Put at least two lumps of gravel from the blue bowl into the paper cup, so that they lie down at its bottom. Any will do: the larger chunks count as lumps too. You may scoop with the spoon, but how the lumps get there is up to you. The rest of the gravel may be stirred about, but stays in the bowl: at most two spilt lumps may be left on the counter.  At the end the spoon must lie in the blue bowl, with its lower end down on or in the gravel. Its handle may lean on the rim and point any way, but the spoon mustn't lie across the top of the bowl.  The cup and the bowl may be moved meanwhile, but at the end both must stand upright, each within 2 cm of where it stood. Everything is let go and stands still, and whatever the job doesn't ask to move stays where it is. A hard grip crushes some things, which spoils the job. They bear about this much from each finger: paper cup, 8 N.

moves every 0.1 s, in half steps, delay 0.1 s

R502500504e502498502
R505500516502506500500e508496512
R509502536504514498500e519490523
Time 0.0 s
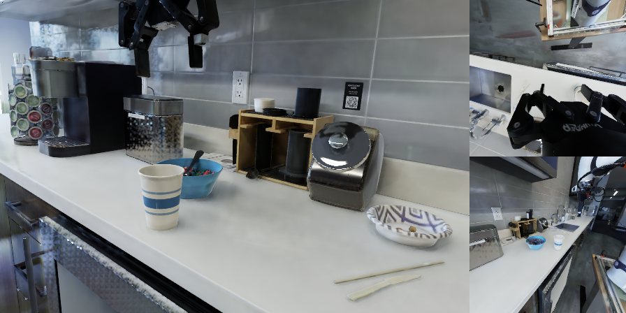C513 R478503361511598484414517548088e394431281

R516504561506524496500e531484541
R521504589508532496500e546478560
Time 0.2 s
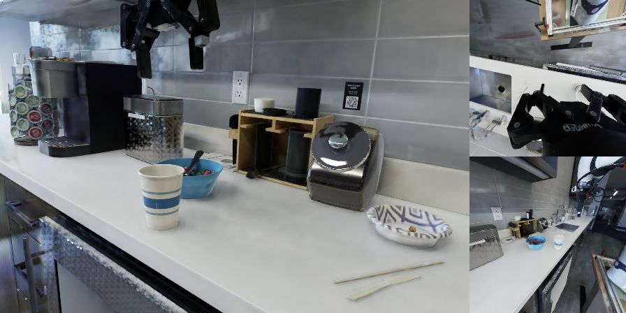C513 R479504363511598485416518552088e395431282

R524508615510540498500e559474580
R527514635510546498500e570474598
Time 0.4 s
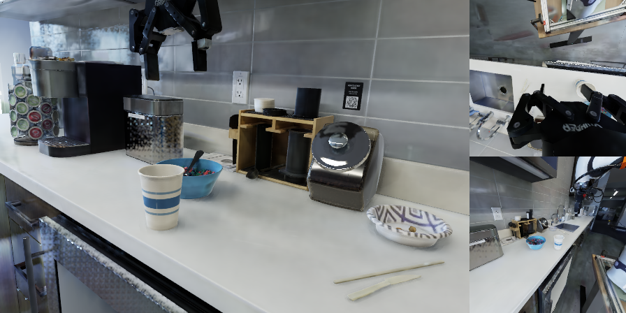C513 R480504369512598487421517559088e397430286

R529522651512552498500e578478613
R528532665512558500500e583484625
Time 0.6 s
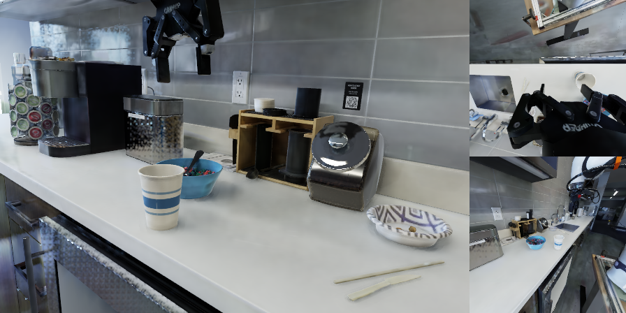C513 R482506378511599488429516568088e402428292

R524542675512562500500e585492635
R521552683512564502500e585500643
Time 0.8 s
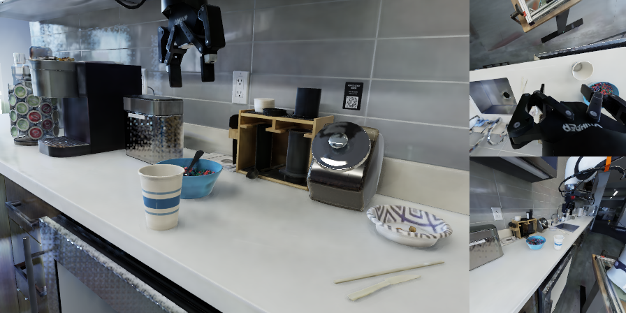C513 R483509390511599490440514579088e407427300

R515562688512566502500e583512647
R511572688512566504500e581522647
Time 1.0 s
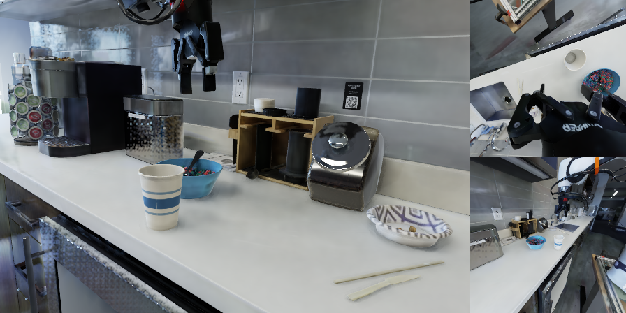C513 R484513402509599492453511588088e412427309

R505578684512566506500e575532645
R498584678512566506500e571542640
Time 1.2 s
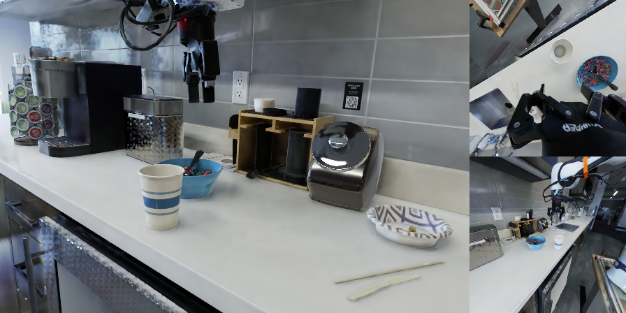C513 R484519415508600494468508594088e417428318

R492586668510564508500e563548632
R488584657510560508500e554554622
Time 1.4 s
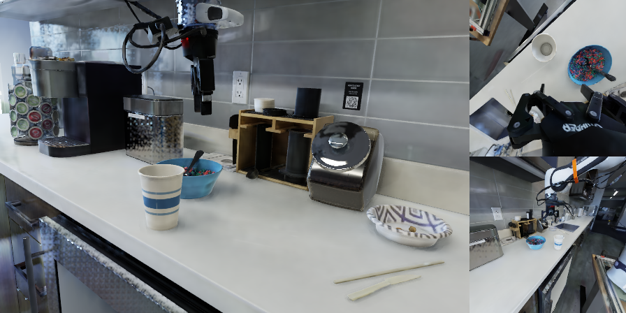C513 R483526426506600496483505598088e422431327

R485580641508554508500e546554610
R484572625508548508500e538554597
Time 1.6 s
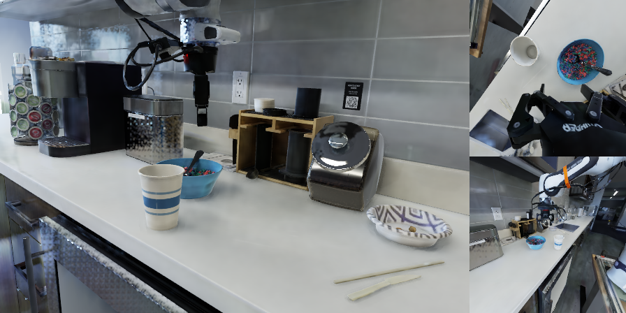C513 R482533436504600497496503600088e425434335

R486562605506542508500e531548581
R489548584506534506500e522540563
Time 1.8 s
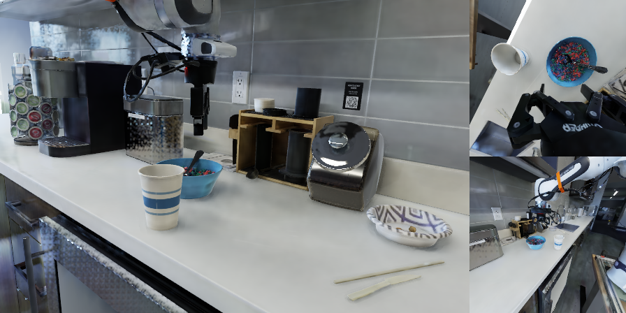C513 R480539443502600498507502600088e427438341

R492530562504526504500e516530545
R496512542504516504500e509520528
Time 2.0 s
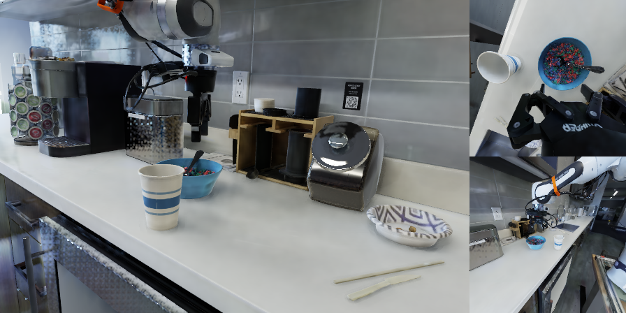C513 R479542447501600499513501599088e428440345

R497500528504510502500
R499494520504506502500
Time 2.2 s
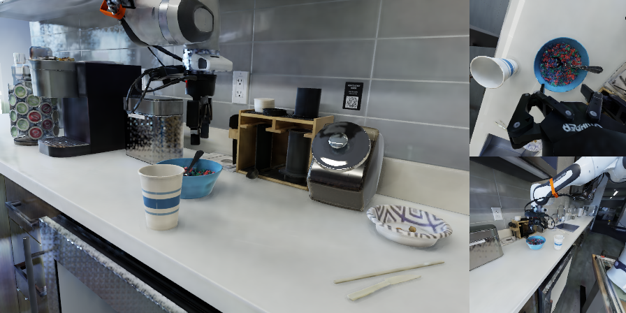C513 R479543449501600499515501599088e429441346

R499494516502506502500
R497496514
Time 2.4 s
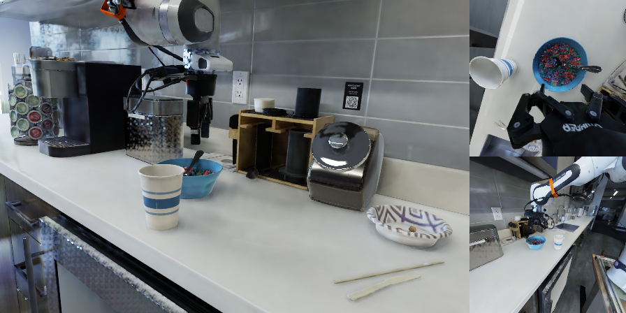C513 R479543449501600499516501599088e429441346

R496496512
R496498510
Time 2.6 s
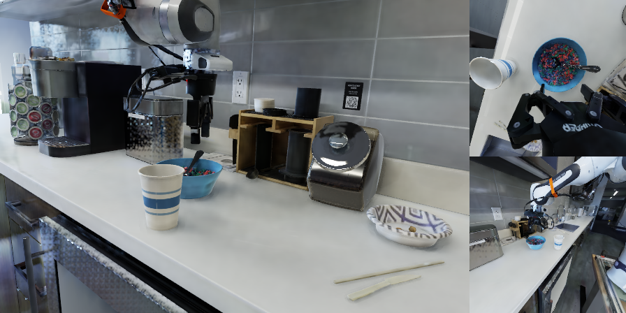C513 R479543450501600500517500599088e429441346

R498500506
hold
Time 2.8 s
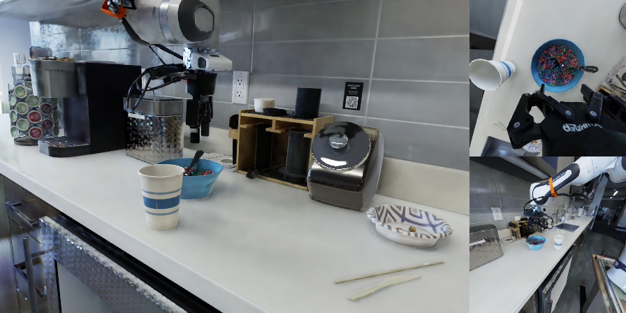C513 R479542451500600500518500598088e429441347

hold
hold
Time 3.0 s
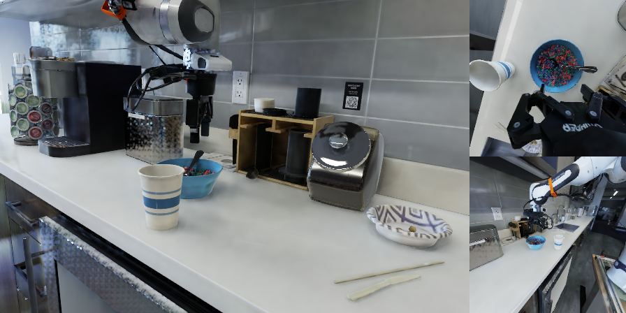C513 R479543451500600500518500598088e429442347

R500498496
R500498496
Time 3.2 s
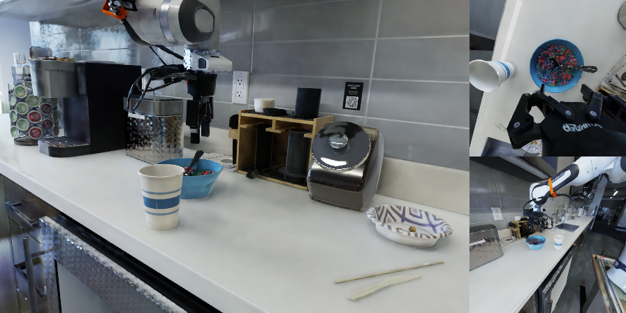C513 R479543451500600500518500598088e429442347

R498498496
R498498496
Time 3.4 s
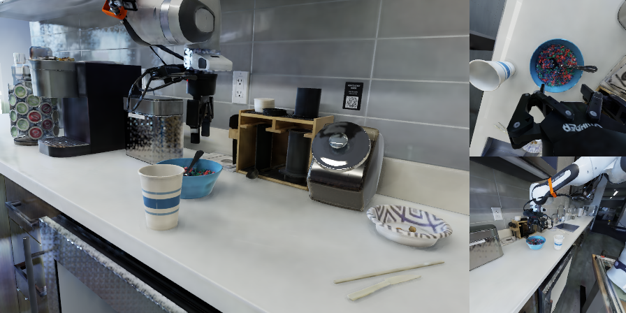C513 R479543451500600500518500598088e429442347

hold
hold
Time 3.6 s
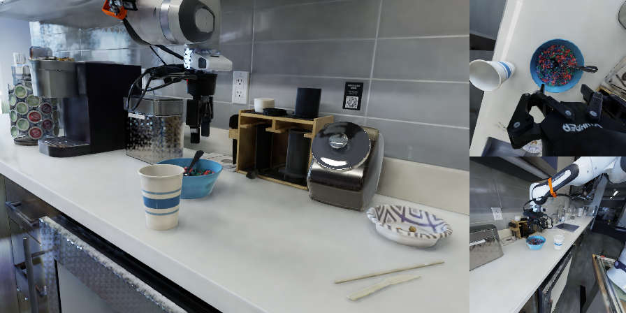C513 R479543451500600500518500598088e429442347

hold
hold
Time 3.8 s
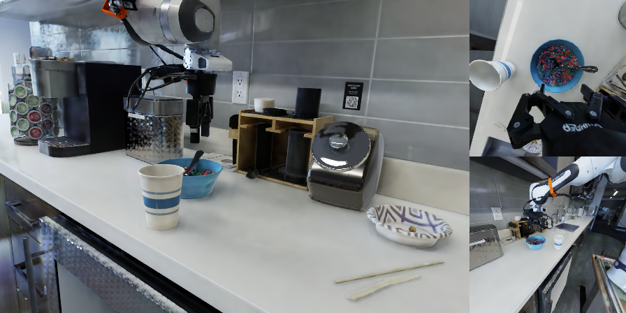C513 R479543451500600500518500598088e429442347

R506524494500506500460
R512548490500512500460
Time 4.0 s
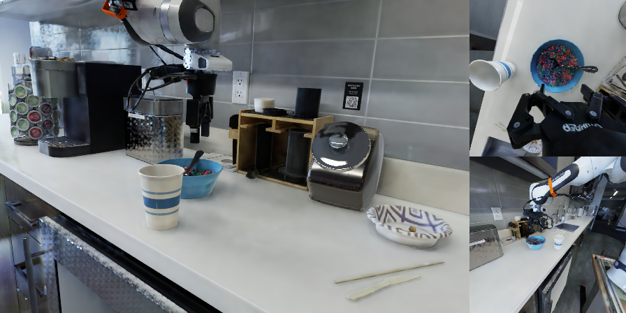C513 R479543451500600500518500598086e429442347

R514570488502514500461
R514586490502516500471
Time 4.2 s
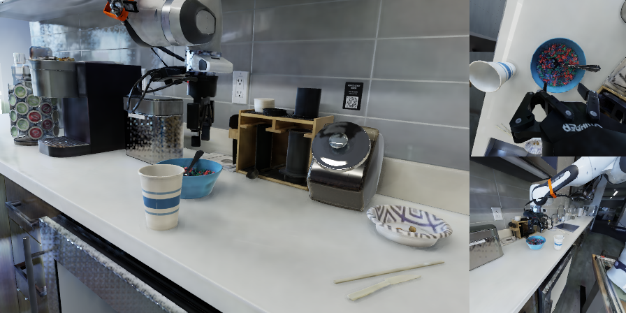C513 R480546449499600498522502598067e430443348

R512592494504512498480
R508592496504510498490
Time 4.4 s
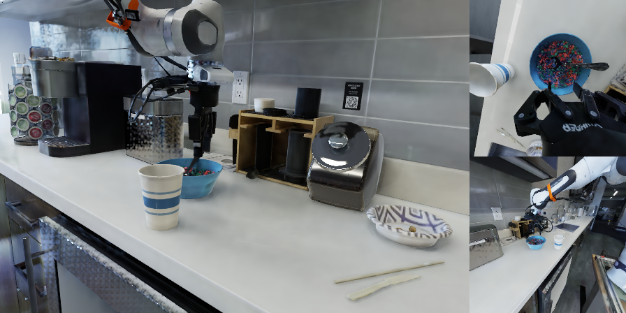C513 R481553449499600498525502597048e431444350

R506580500506506498500
R502568500506504498500
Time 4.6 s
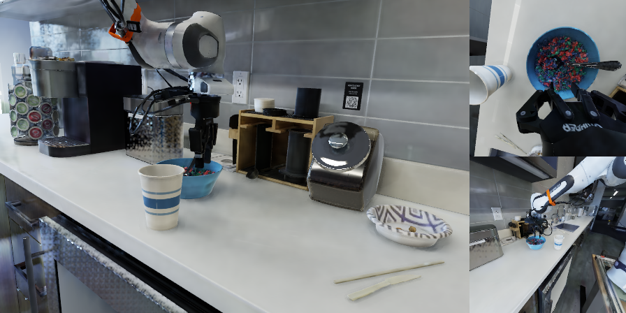C513 R481559448499600498527503596047e432446352

R502558502506502498500
R502550502506502498500
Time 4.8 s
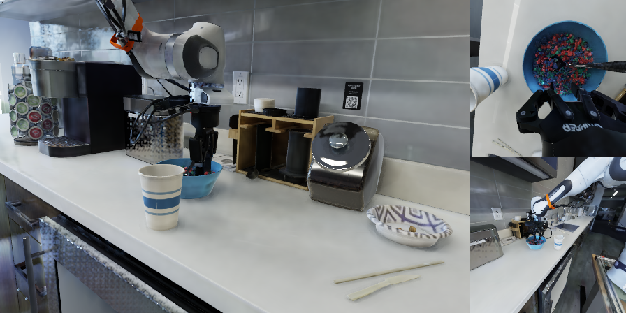C513 R481563448499600498527503596047e432447353

R502546502506502498500
R502544502506502498500
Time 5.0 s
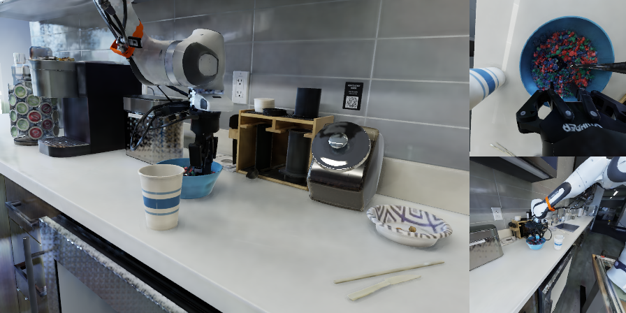C513 R481566448499600498527502596047e433448354

R502542502
R500540500
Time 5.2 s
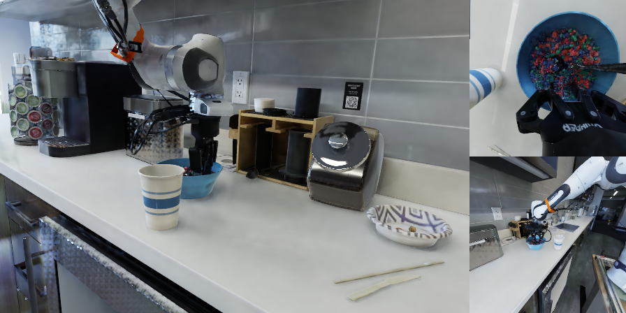C513 R482568448499600498528502596047e433449354

R500544500
R500550500
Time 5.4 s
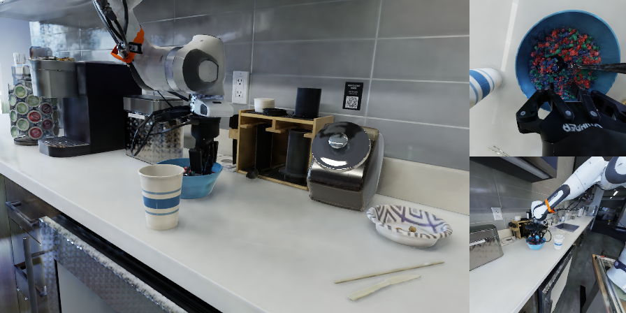C513 R482568449499600498528502596047e433449355

R498550498504500498479
R498548498504500498479
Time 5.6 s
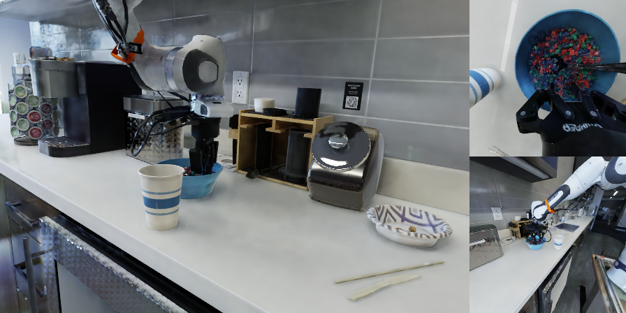C513 R482568449499600499528501596045e433449355

R498548498504500498482
R496550496502500500491
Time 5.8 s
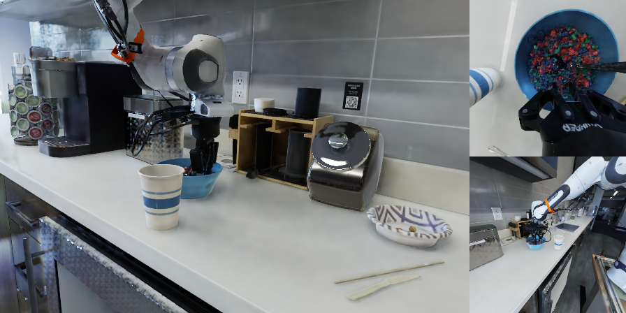C513 R482568449500600499528501596026e433449355

R496548494
R500540494
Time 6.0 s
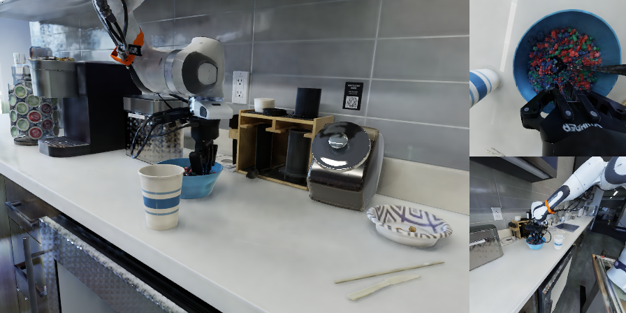C513 R481570449499600499528501596026e433449355

R502536494
R502536494
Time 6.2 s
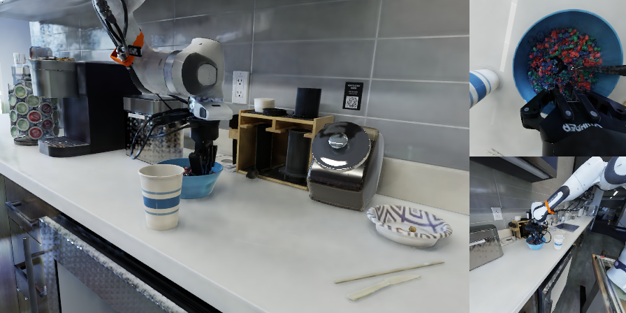C513 R481570449499600499528501596026e433449355

R502536494
R502536494
R502536494
R502518494
R502498494
R502468494
R502438494
R502400494
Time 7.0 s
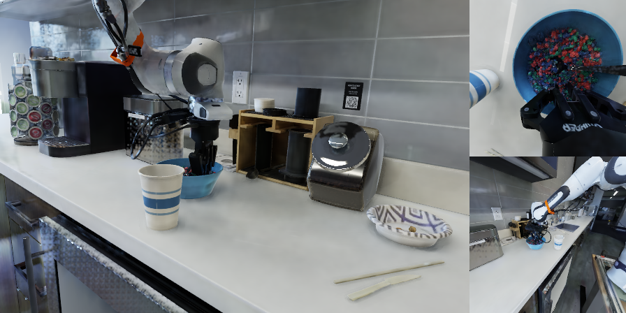C513 R481569449499600499528501596026e433449355

R502364494
R500354492
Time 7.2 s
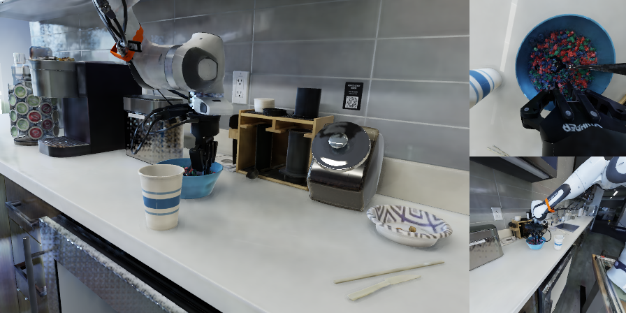C513 R482563449499600499528501596026e432447353

R500358492
R498388490
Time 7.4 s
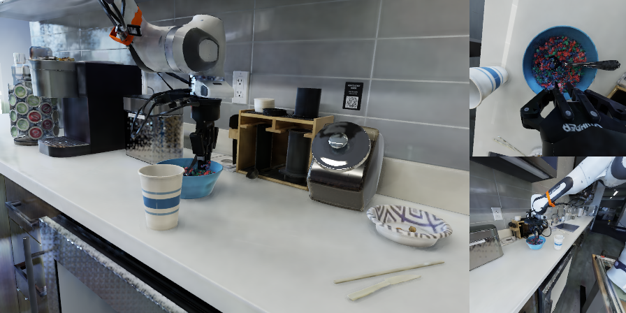C513 R482552450499600500528500596026e431444350

R500414490
R500446490
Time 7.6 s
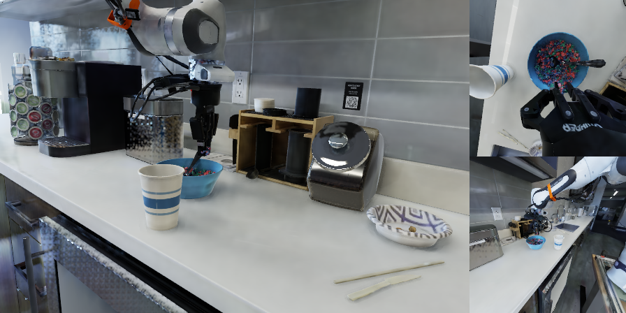C513 R482546449499600500528500596026e430443348

R500466492
R502478494
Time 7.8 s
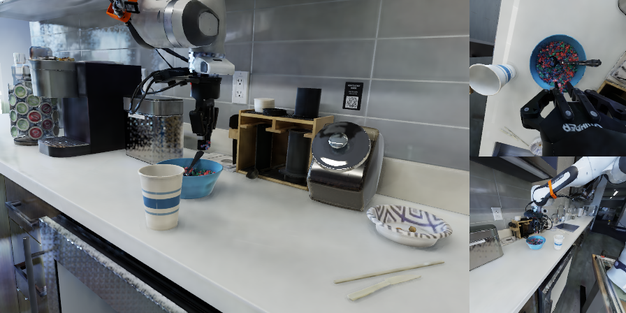C513 R481544449499600500528500596026e430442347

R502480494
R502480494
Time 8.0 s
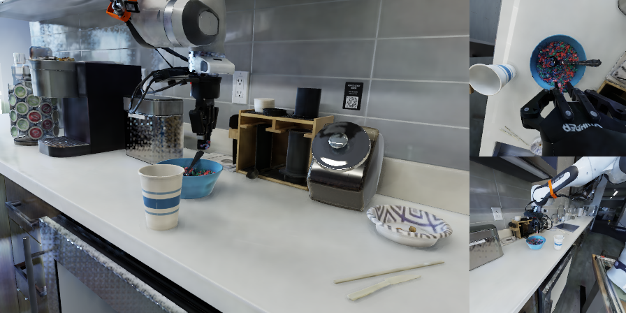C513 R481544449499600500528500596026e430442347

R502480494
R502484494
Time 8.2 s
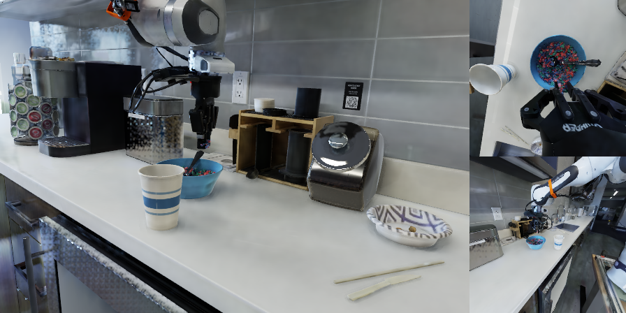C513 R481543449499600500528500596026e429442347

R502488496
R502496496
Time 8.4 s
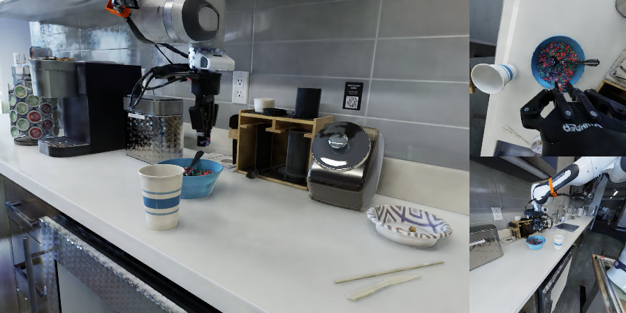C513 R482542449499600500528500596026e429441346

hold
R500504498
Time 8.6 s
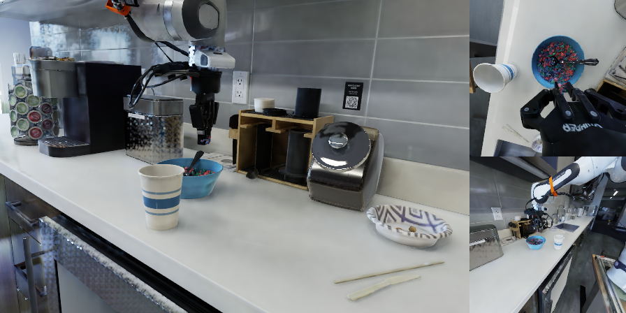C513 R482541449499600500528500596026e429441346

R500506500
R500504500
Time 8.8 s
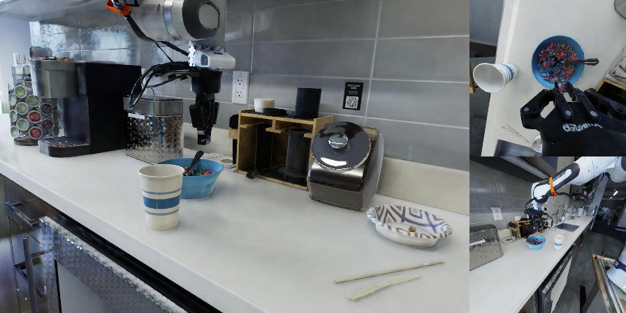C513 R482541449499600500528500596026e429441346

R500504498
R500504498
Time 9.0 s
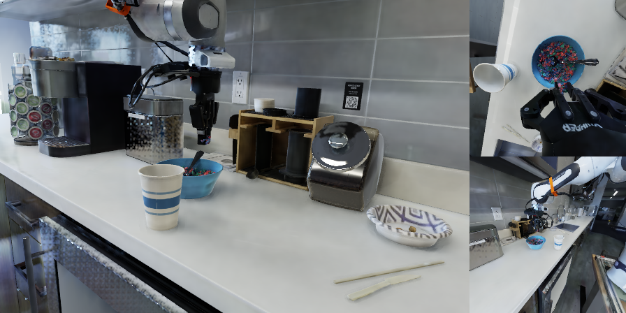C513 R482541449499600500528500596026e429441346

R500504500
hold
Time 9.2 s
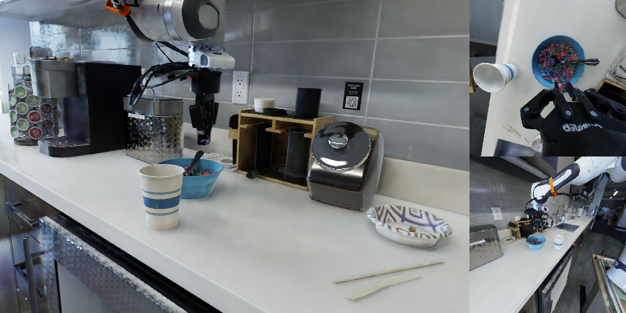C513 R482541448499600500528501596026e429441346

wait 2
R500498492502496500500e496494490
R493490464502488500500e487478468
R481478425502476500500e474458433
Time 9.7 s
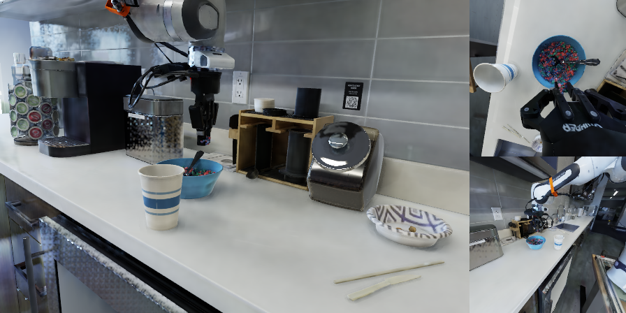C513 R481542448499600499527501596026e429441345

R468464379502460500500e454436392
R452458340504448498500e435424354
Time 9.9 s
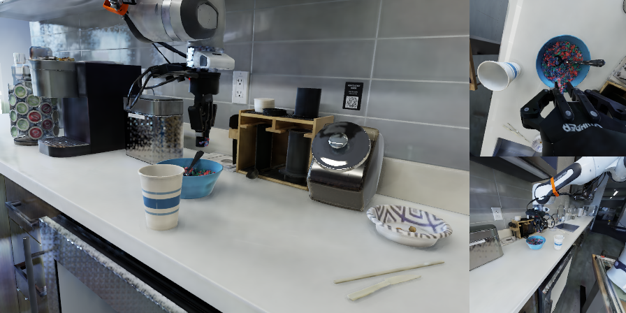C513 R480541442499600498521503598026e428438341

R439462312506440498500e418422327
R427474301508438498500e405432315
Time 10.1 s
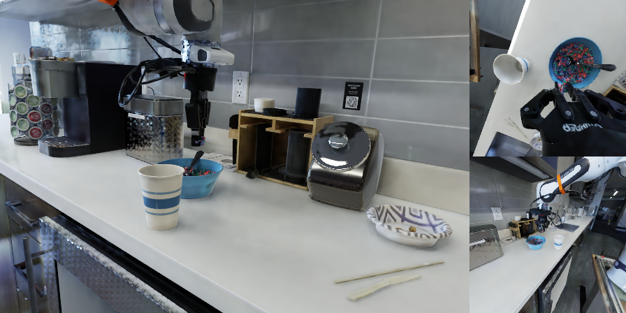C513 R477538430499600497508503600026e424433332

R425490307508442498500e403450319
R430502332508450498500e412468341
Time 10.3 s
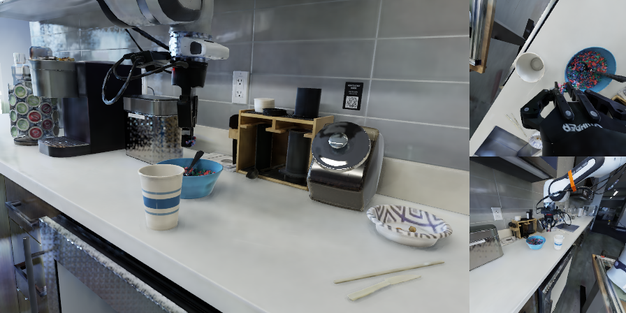C513 R472537416498600496494504600026e418429321

R448506378510462498500e430482378
R469504429510474498500e453492420
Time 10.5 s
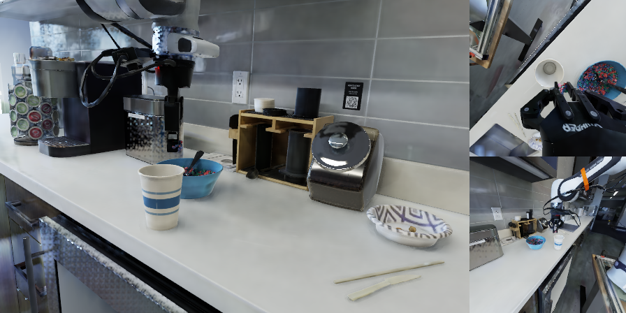C513 R467538405498600496484504599026e413427312

R487500466510484498500
R498498490508490498500
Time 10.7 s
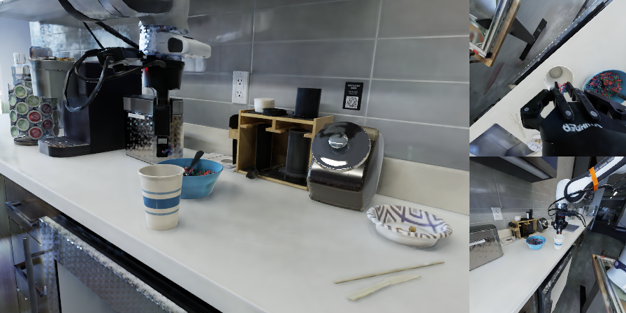C513 R465538401499600497480503598026e410427308

R502498502508492498500
R504498506508494498500
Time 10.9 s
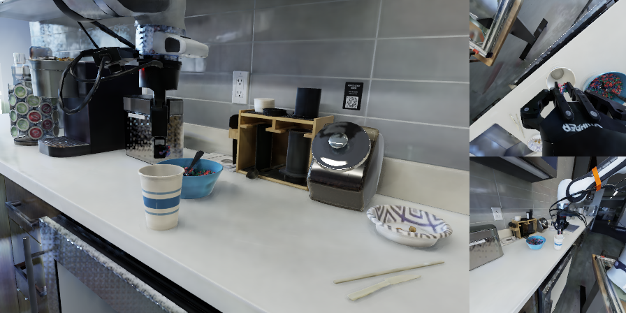C513 R465538400499600497480503598026e410427307

R504496506506494498500
R504496502506496500500
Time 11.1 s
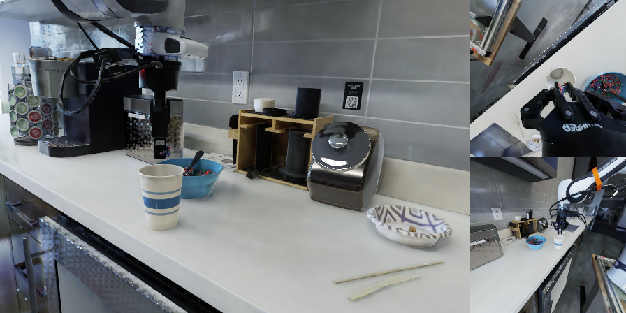C513 R466538401500600498478502598026e410427307

R502494500
hold
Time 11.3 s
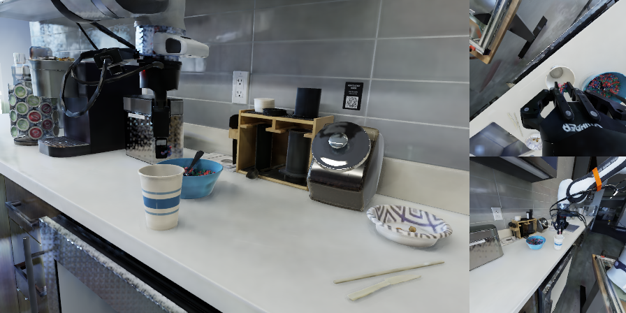C513 R466538401500600499477501597026e409427306

hold
R496500502
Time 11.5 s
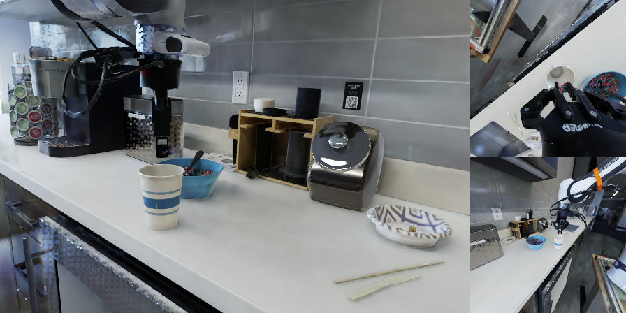C513 R466538401501600500477500597026e409427306

R496502504
R496502504
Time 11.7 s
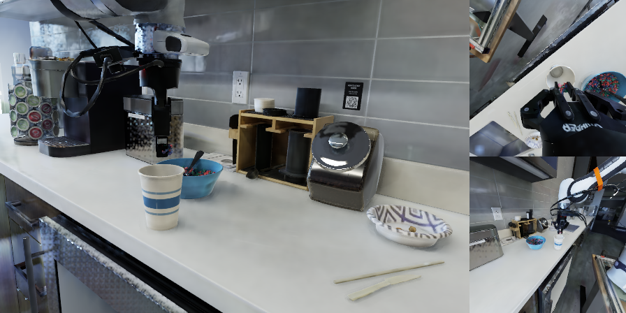C513 R466538401501600500477500597026e409427305

R496502504
hold
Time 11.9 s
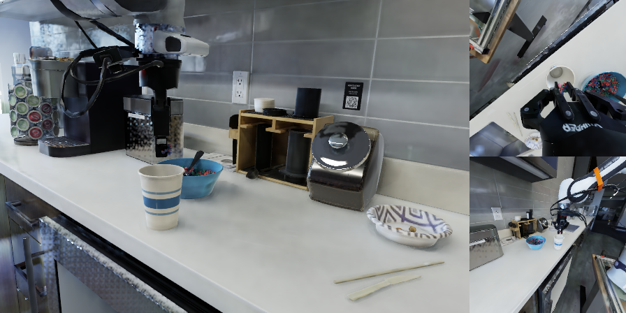C513 R466538401500600500477500597026e409427305

hold
hold
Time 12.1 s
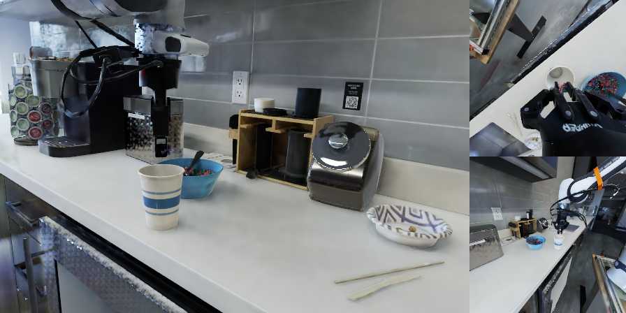C513 R466538401500600501477499597026e409427305

hold
R500514502
R498524502
R498536504
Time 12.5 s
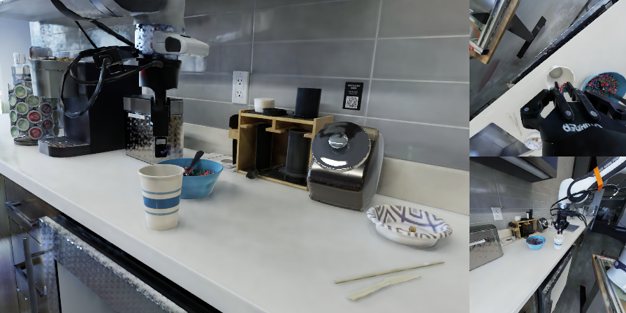C513 R466538401500600501477499597026e409427306

R498542504
R498546506
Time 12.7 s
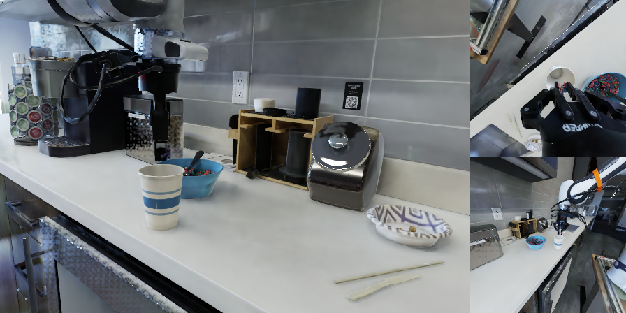C513 R465541401500600501477499597026e410427306

R500548506
R500546506
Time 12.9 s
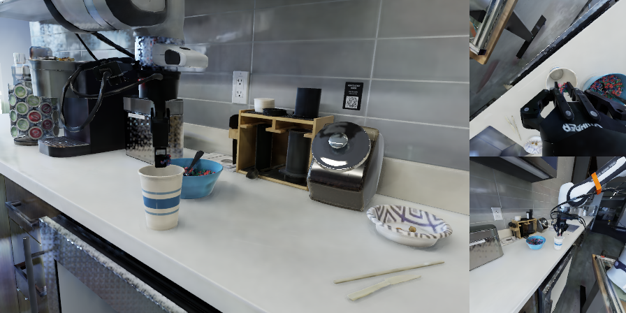C513 R466544401500600501477499597026e410427308

R498546504
R498540504
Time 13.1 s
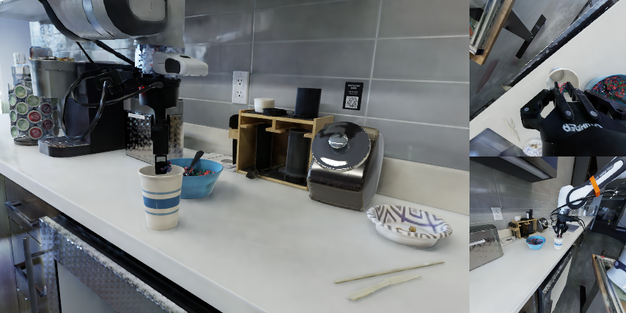C513 R466547401500600501477499597026e411427309

R498536504
R500530504
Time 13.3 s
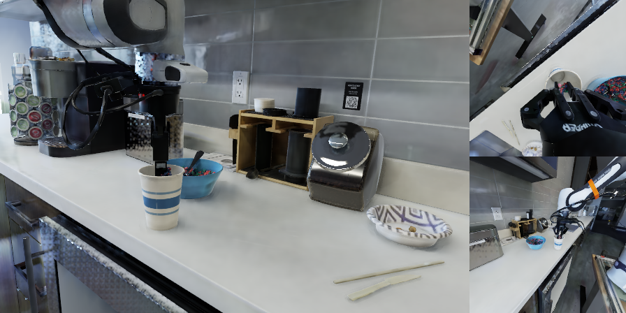C513 R465550401500600501478499597026e412427311

R500526506
R500518506498500500510
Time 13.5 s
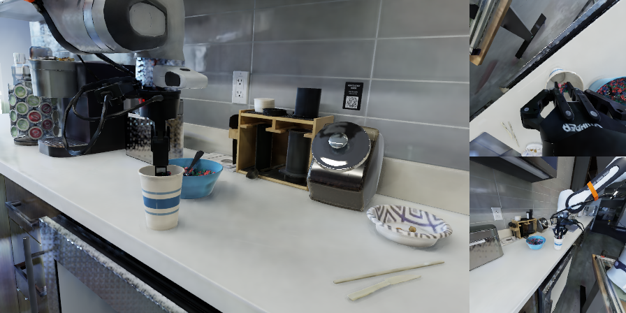C513 R465552401500600501478499597026e413427312

R500512504498500500510
R500506504500500500509
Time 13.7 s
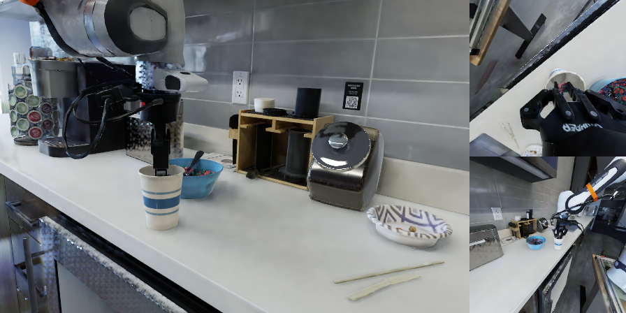C513 R465553401500600500478500597036e413427312

R500502506
R500502504
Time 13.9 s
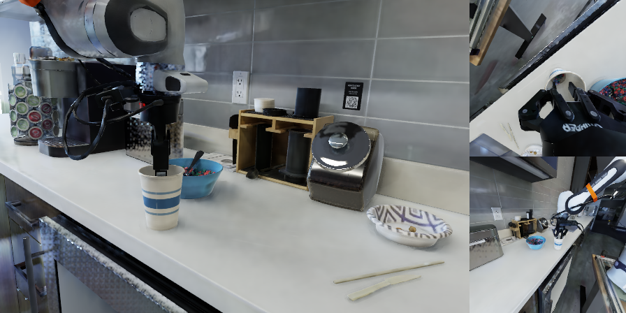C513 R466553401500600500478500597036e413427313

R498502504
R498502504
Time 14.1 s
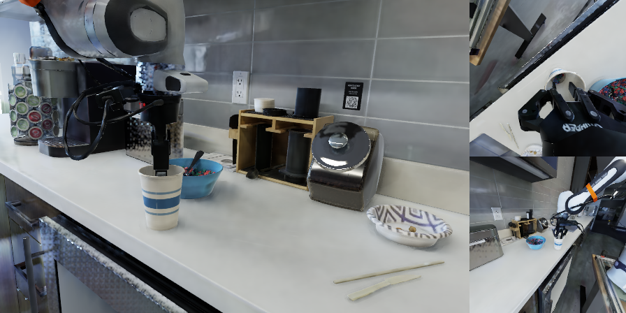C513 R465553401500600500477499597037e413427313

R498502504
R498502504
hold
R500492502
R500482502
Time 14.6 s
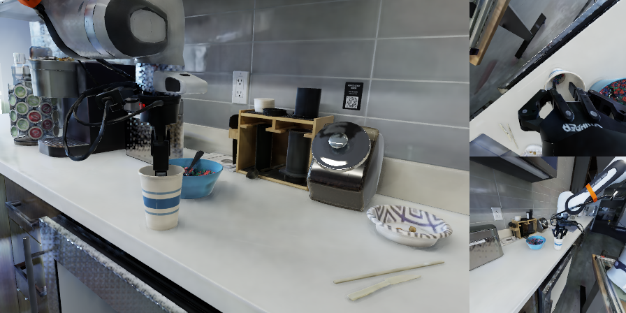C513 R465553401500600500477500597037e413427313

R500464502
R500446500
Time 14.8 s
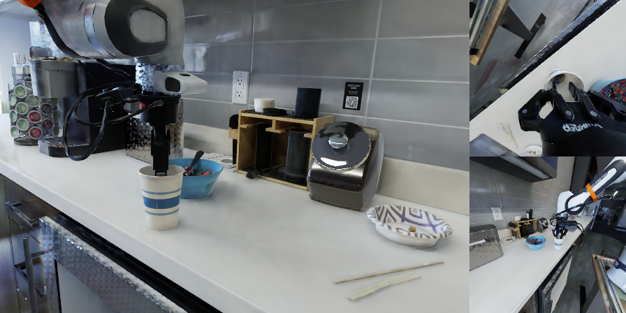C513 R466553402500600501477499597037e413427313

R498422496
R496402492
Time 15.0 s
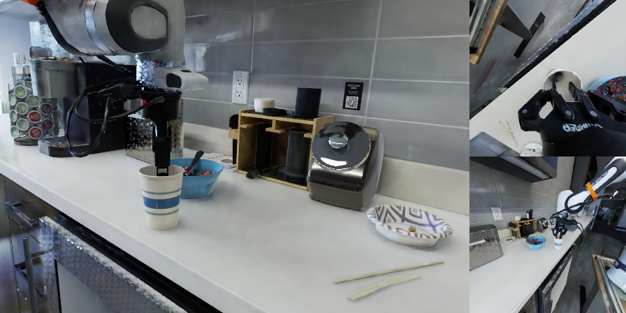C513 R466550403500600502477499597037e413427311

R494394490
R494394488
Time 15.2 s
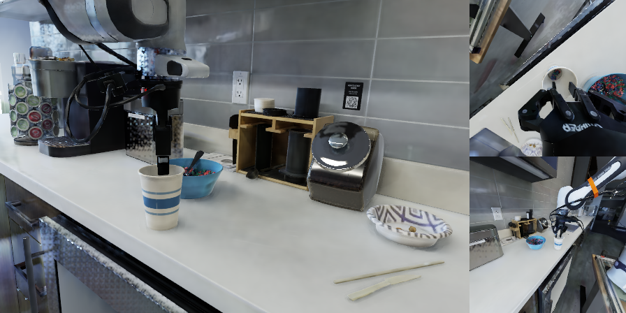C513 R466543403501600502477498597037e411427309

R493412486496500502540
R493428486496500502540
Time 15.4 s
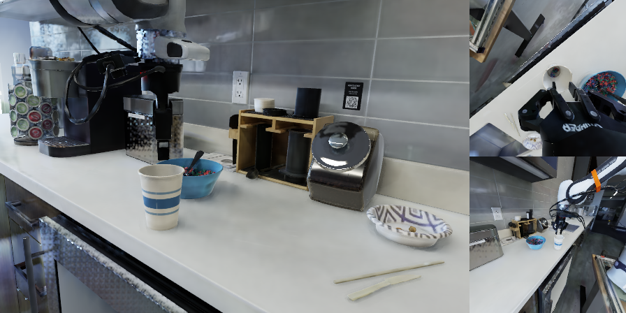C513 R466536403501600502477498597039e409427306

R493454486496500502540
R493472486496500502540
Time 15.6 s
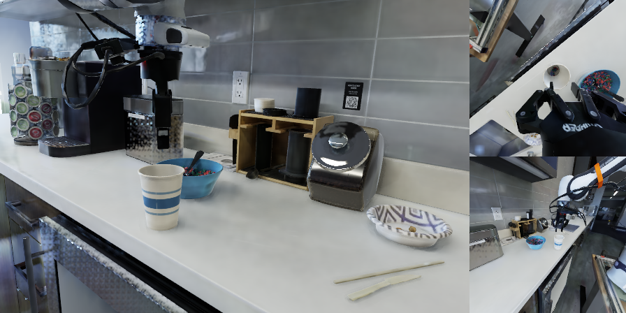C513 R466533403501600502477498597057e408427304

R493484486494500502531
R493486486494502502522
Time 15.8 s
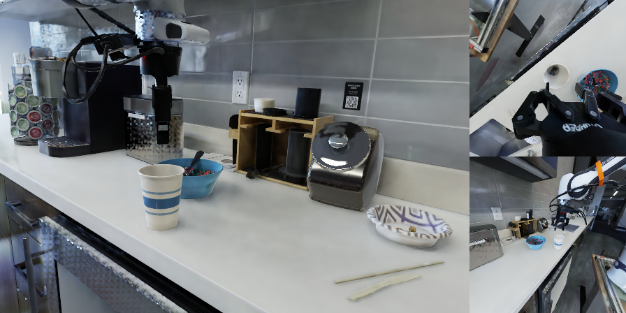C513 R466532403501600502477498597075e408427304

R495486486494502502513
R496486488
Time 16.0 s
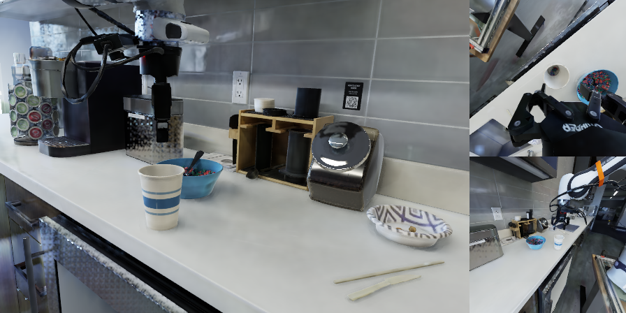C513 R466532403500600502477499597088e408427304

R498486490
R500490492
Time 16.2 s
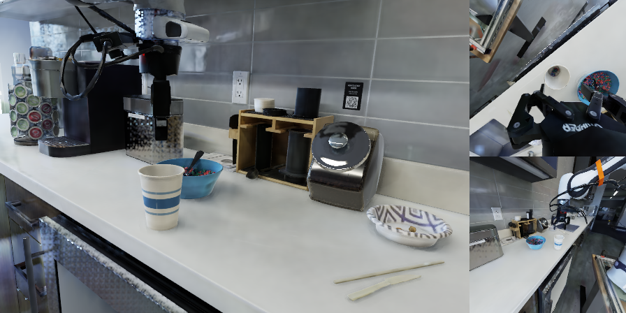C513 R465531402500600500477500597088e408427304

R500494494
R502498496
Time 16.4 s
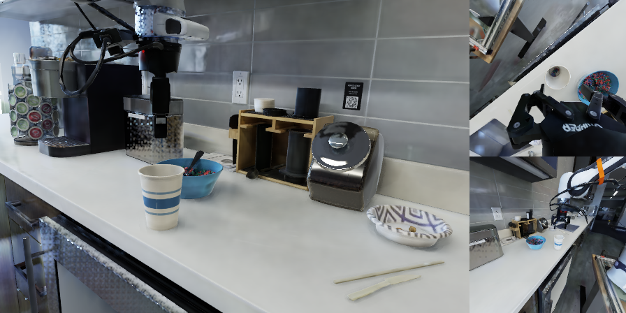C513 R465530402499600500477500597088e408427303

hold
hold
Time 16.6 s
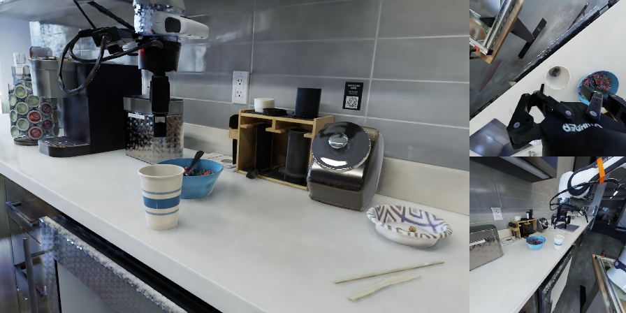C513 R465530401499600500477500597088e408427303

hold
hold
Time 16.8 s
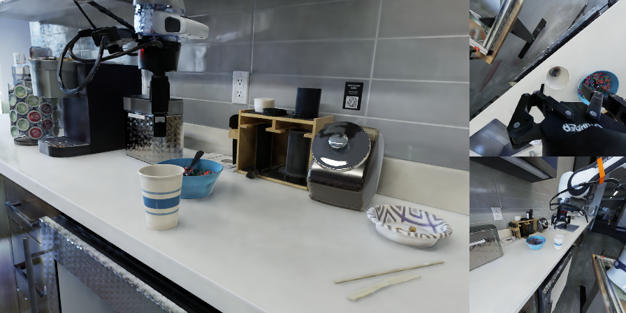C513 R465530401499600500478500597088e408427303

hold
hold
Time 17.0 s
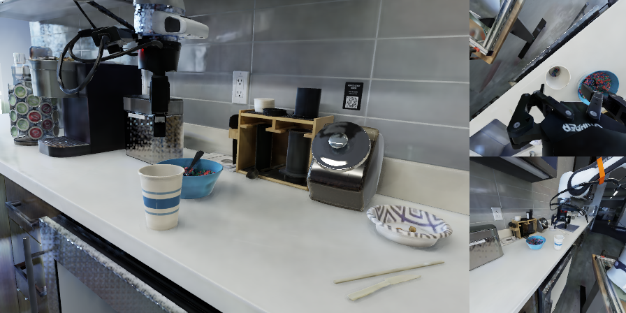C513 R465530401500600500478500597088e408427303

hold
hold
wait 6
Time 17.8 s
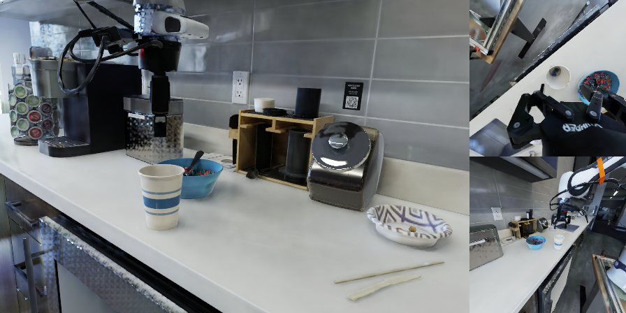C513 R465530401500600500478500597088e408427303

hold
hold
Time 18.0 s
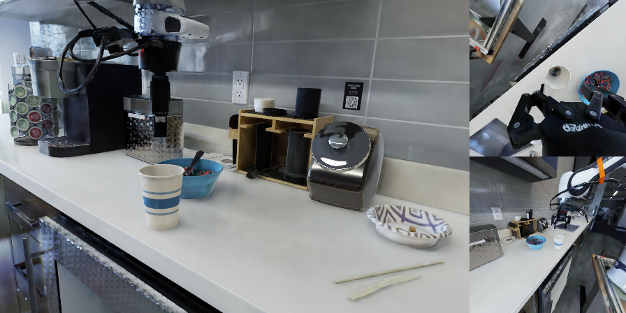C513 R465530401500600500478500597088e408427303

hold
hold
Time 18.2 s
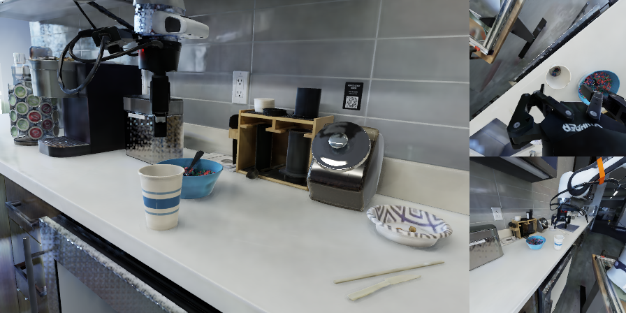C513 R465530401500600500478500597088e408427303

hold
hold
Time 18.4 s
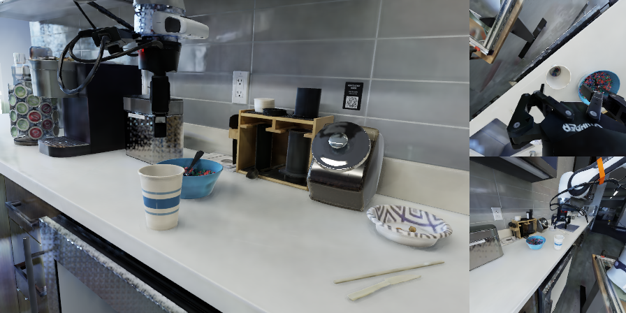C513 R465530401500600500478500597088e408427303

hold
hold
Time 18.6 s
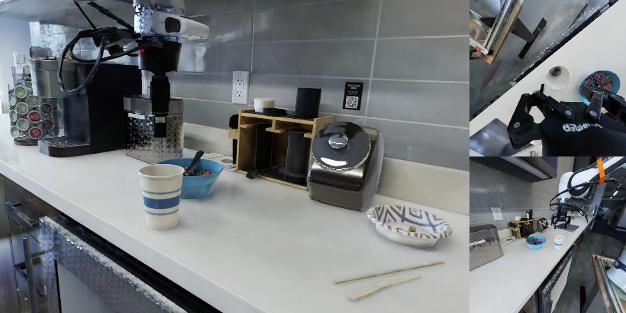C513 R465530401500600500478500597088e408427303

hold
hold
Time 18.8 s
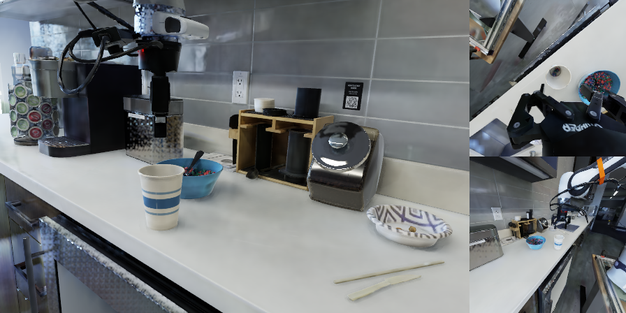C513 R465530401500600500478500597088e408427303

done
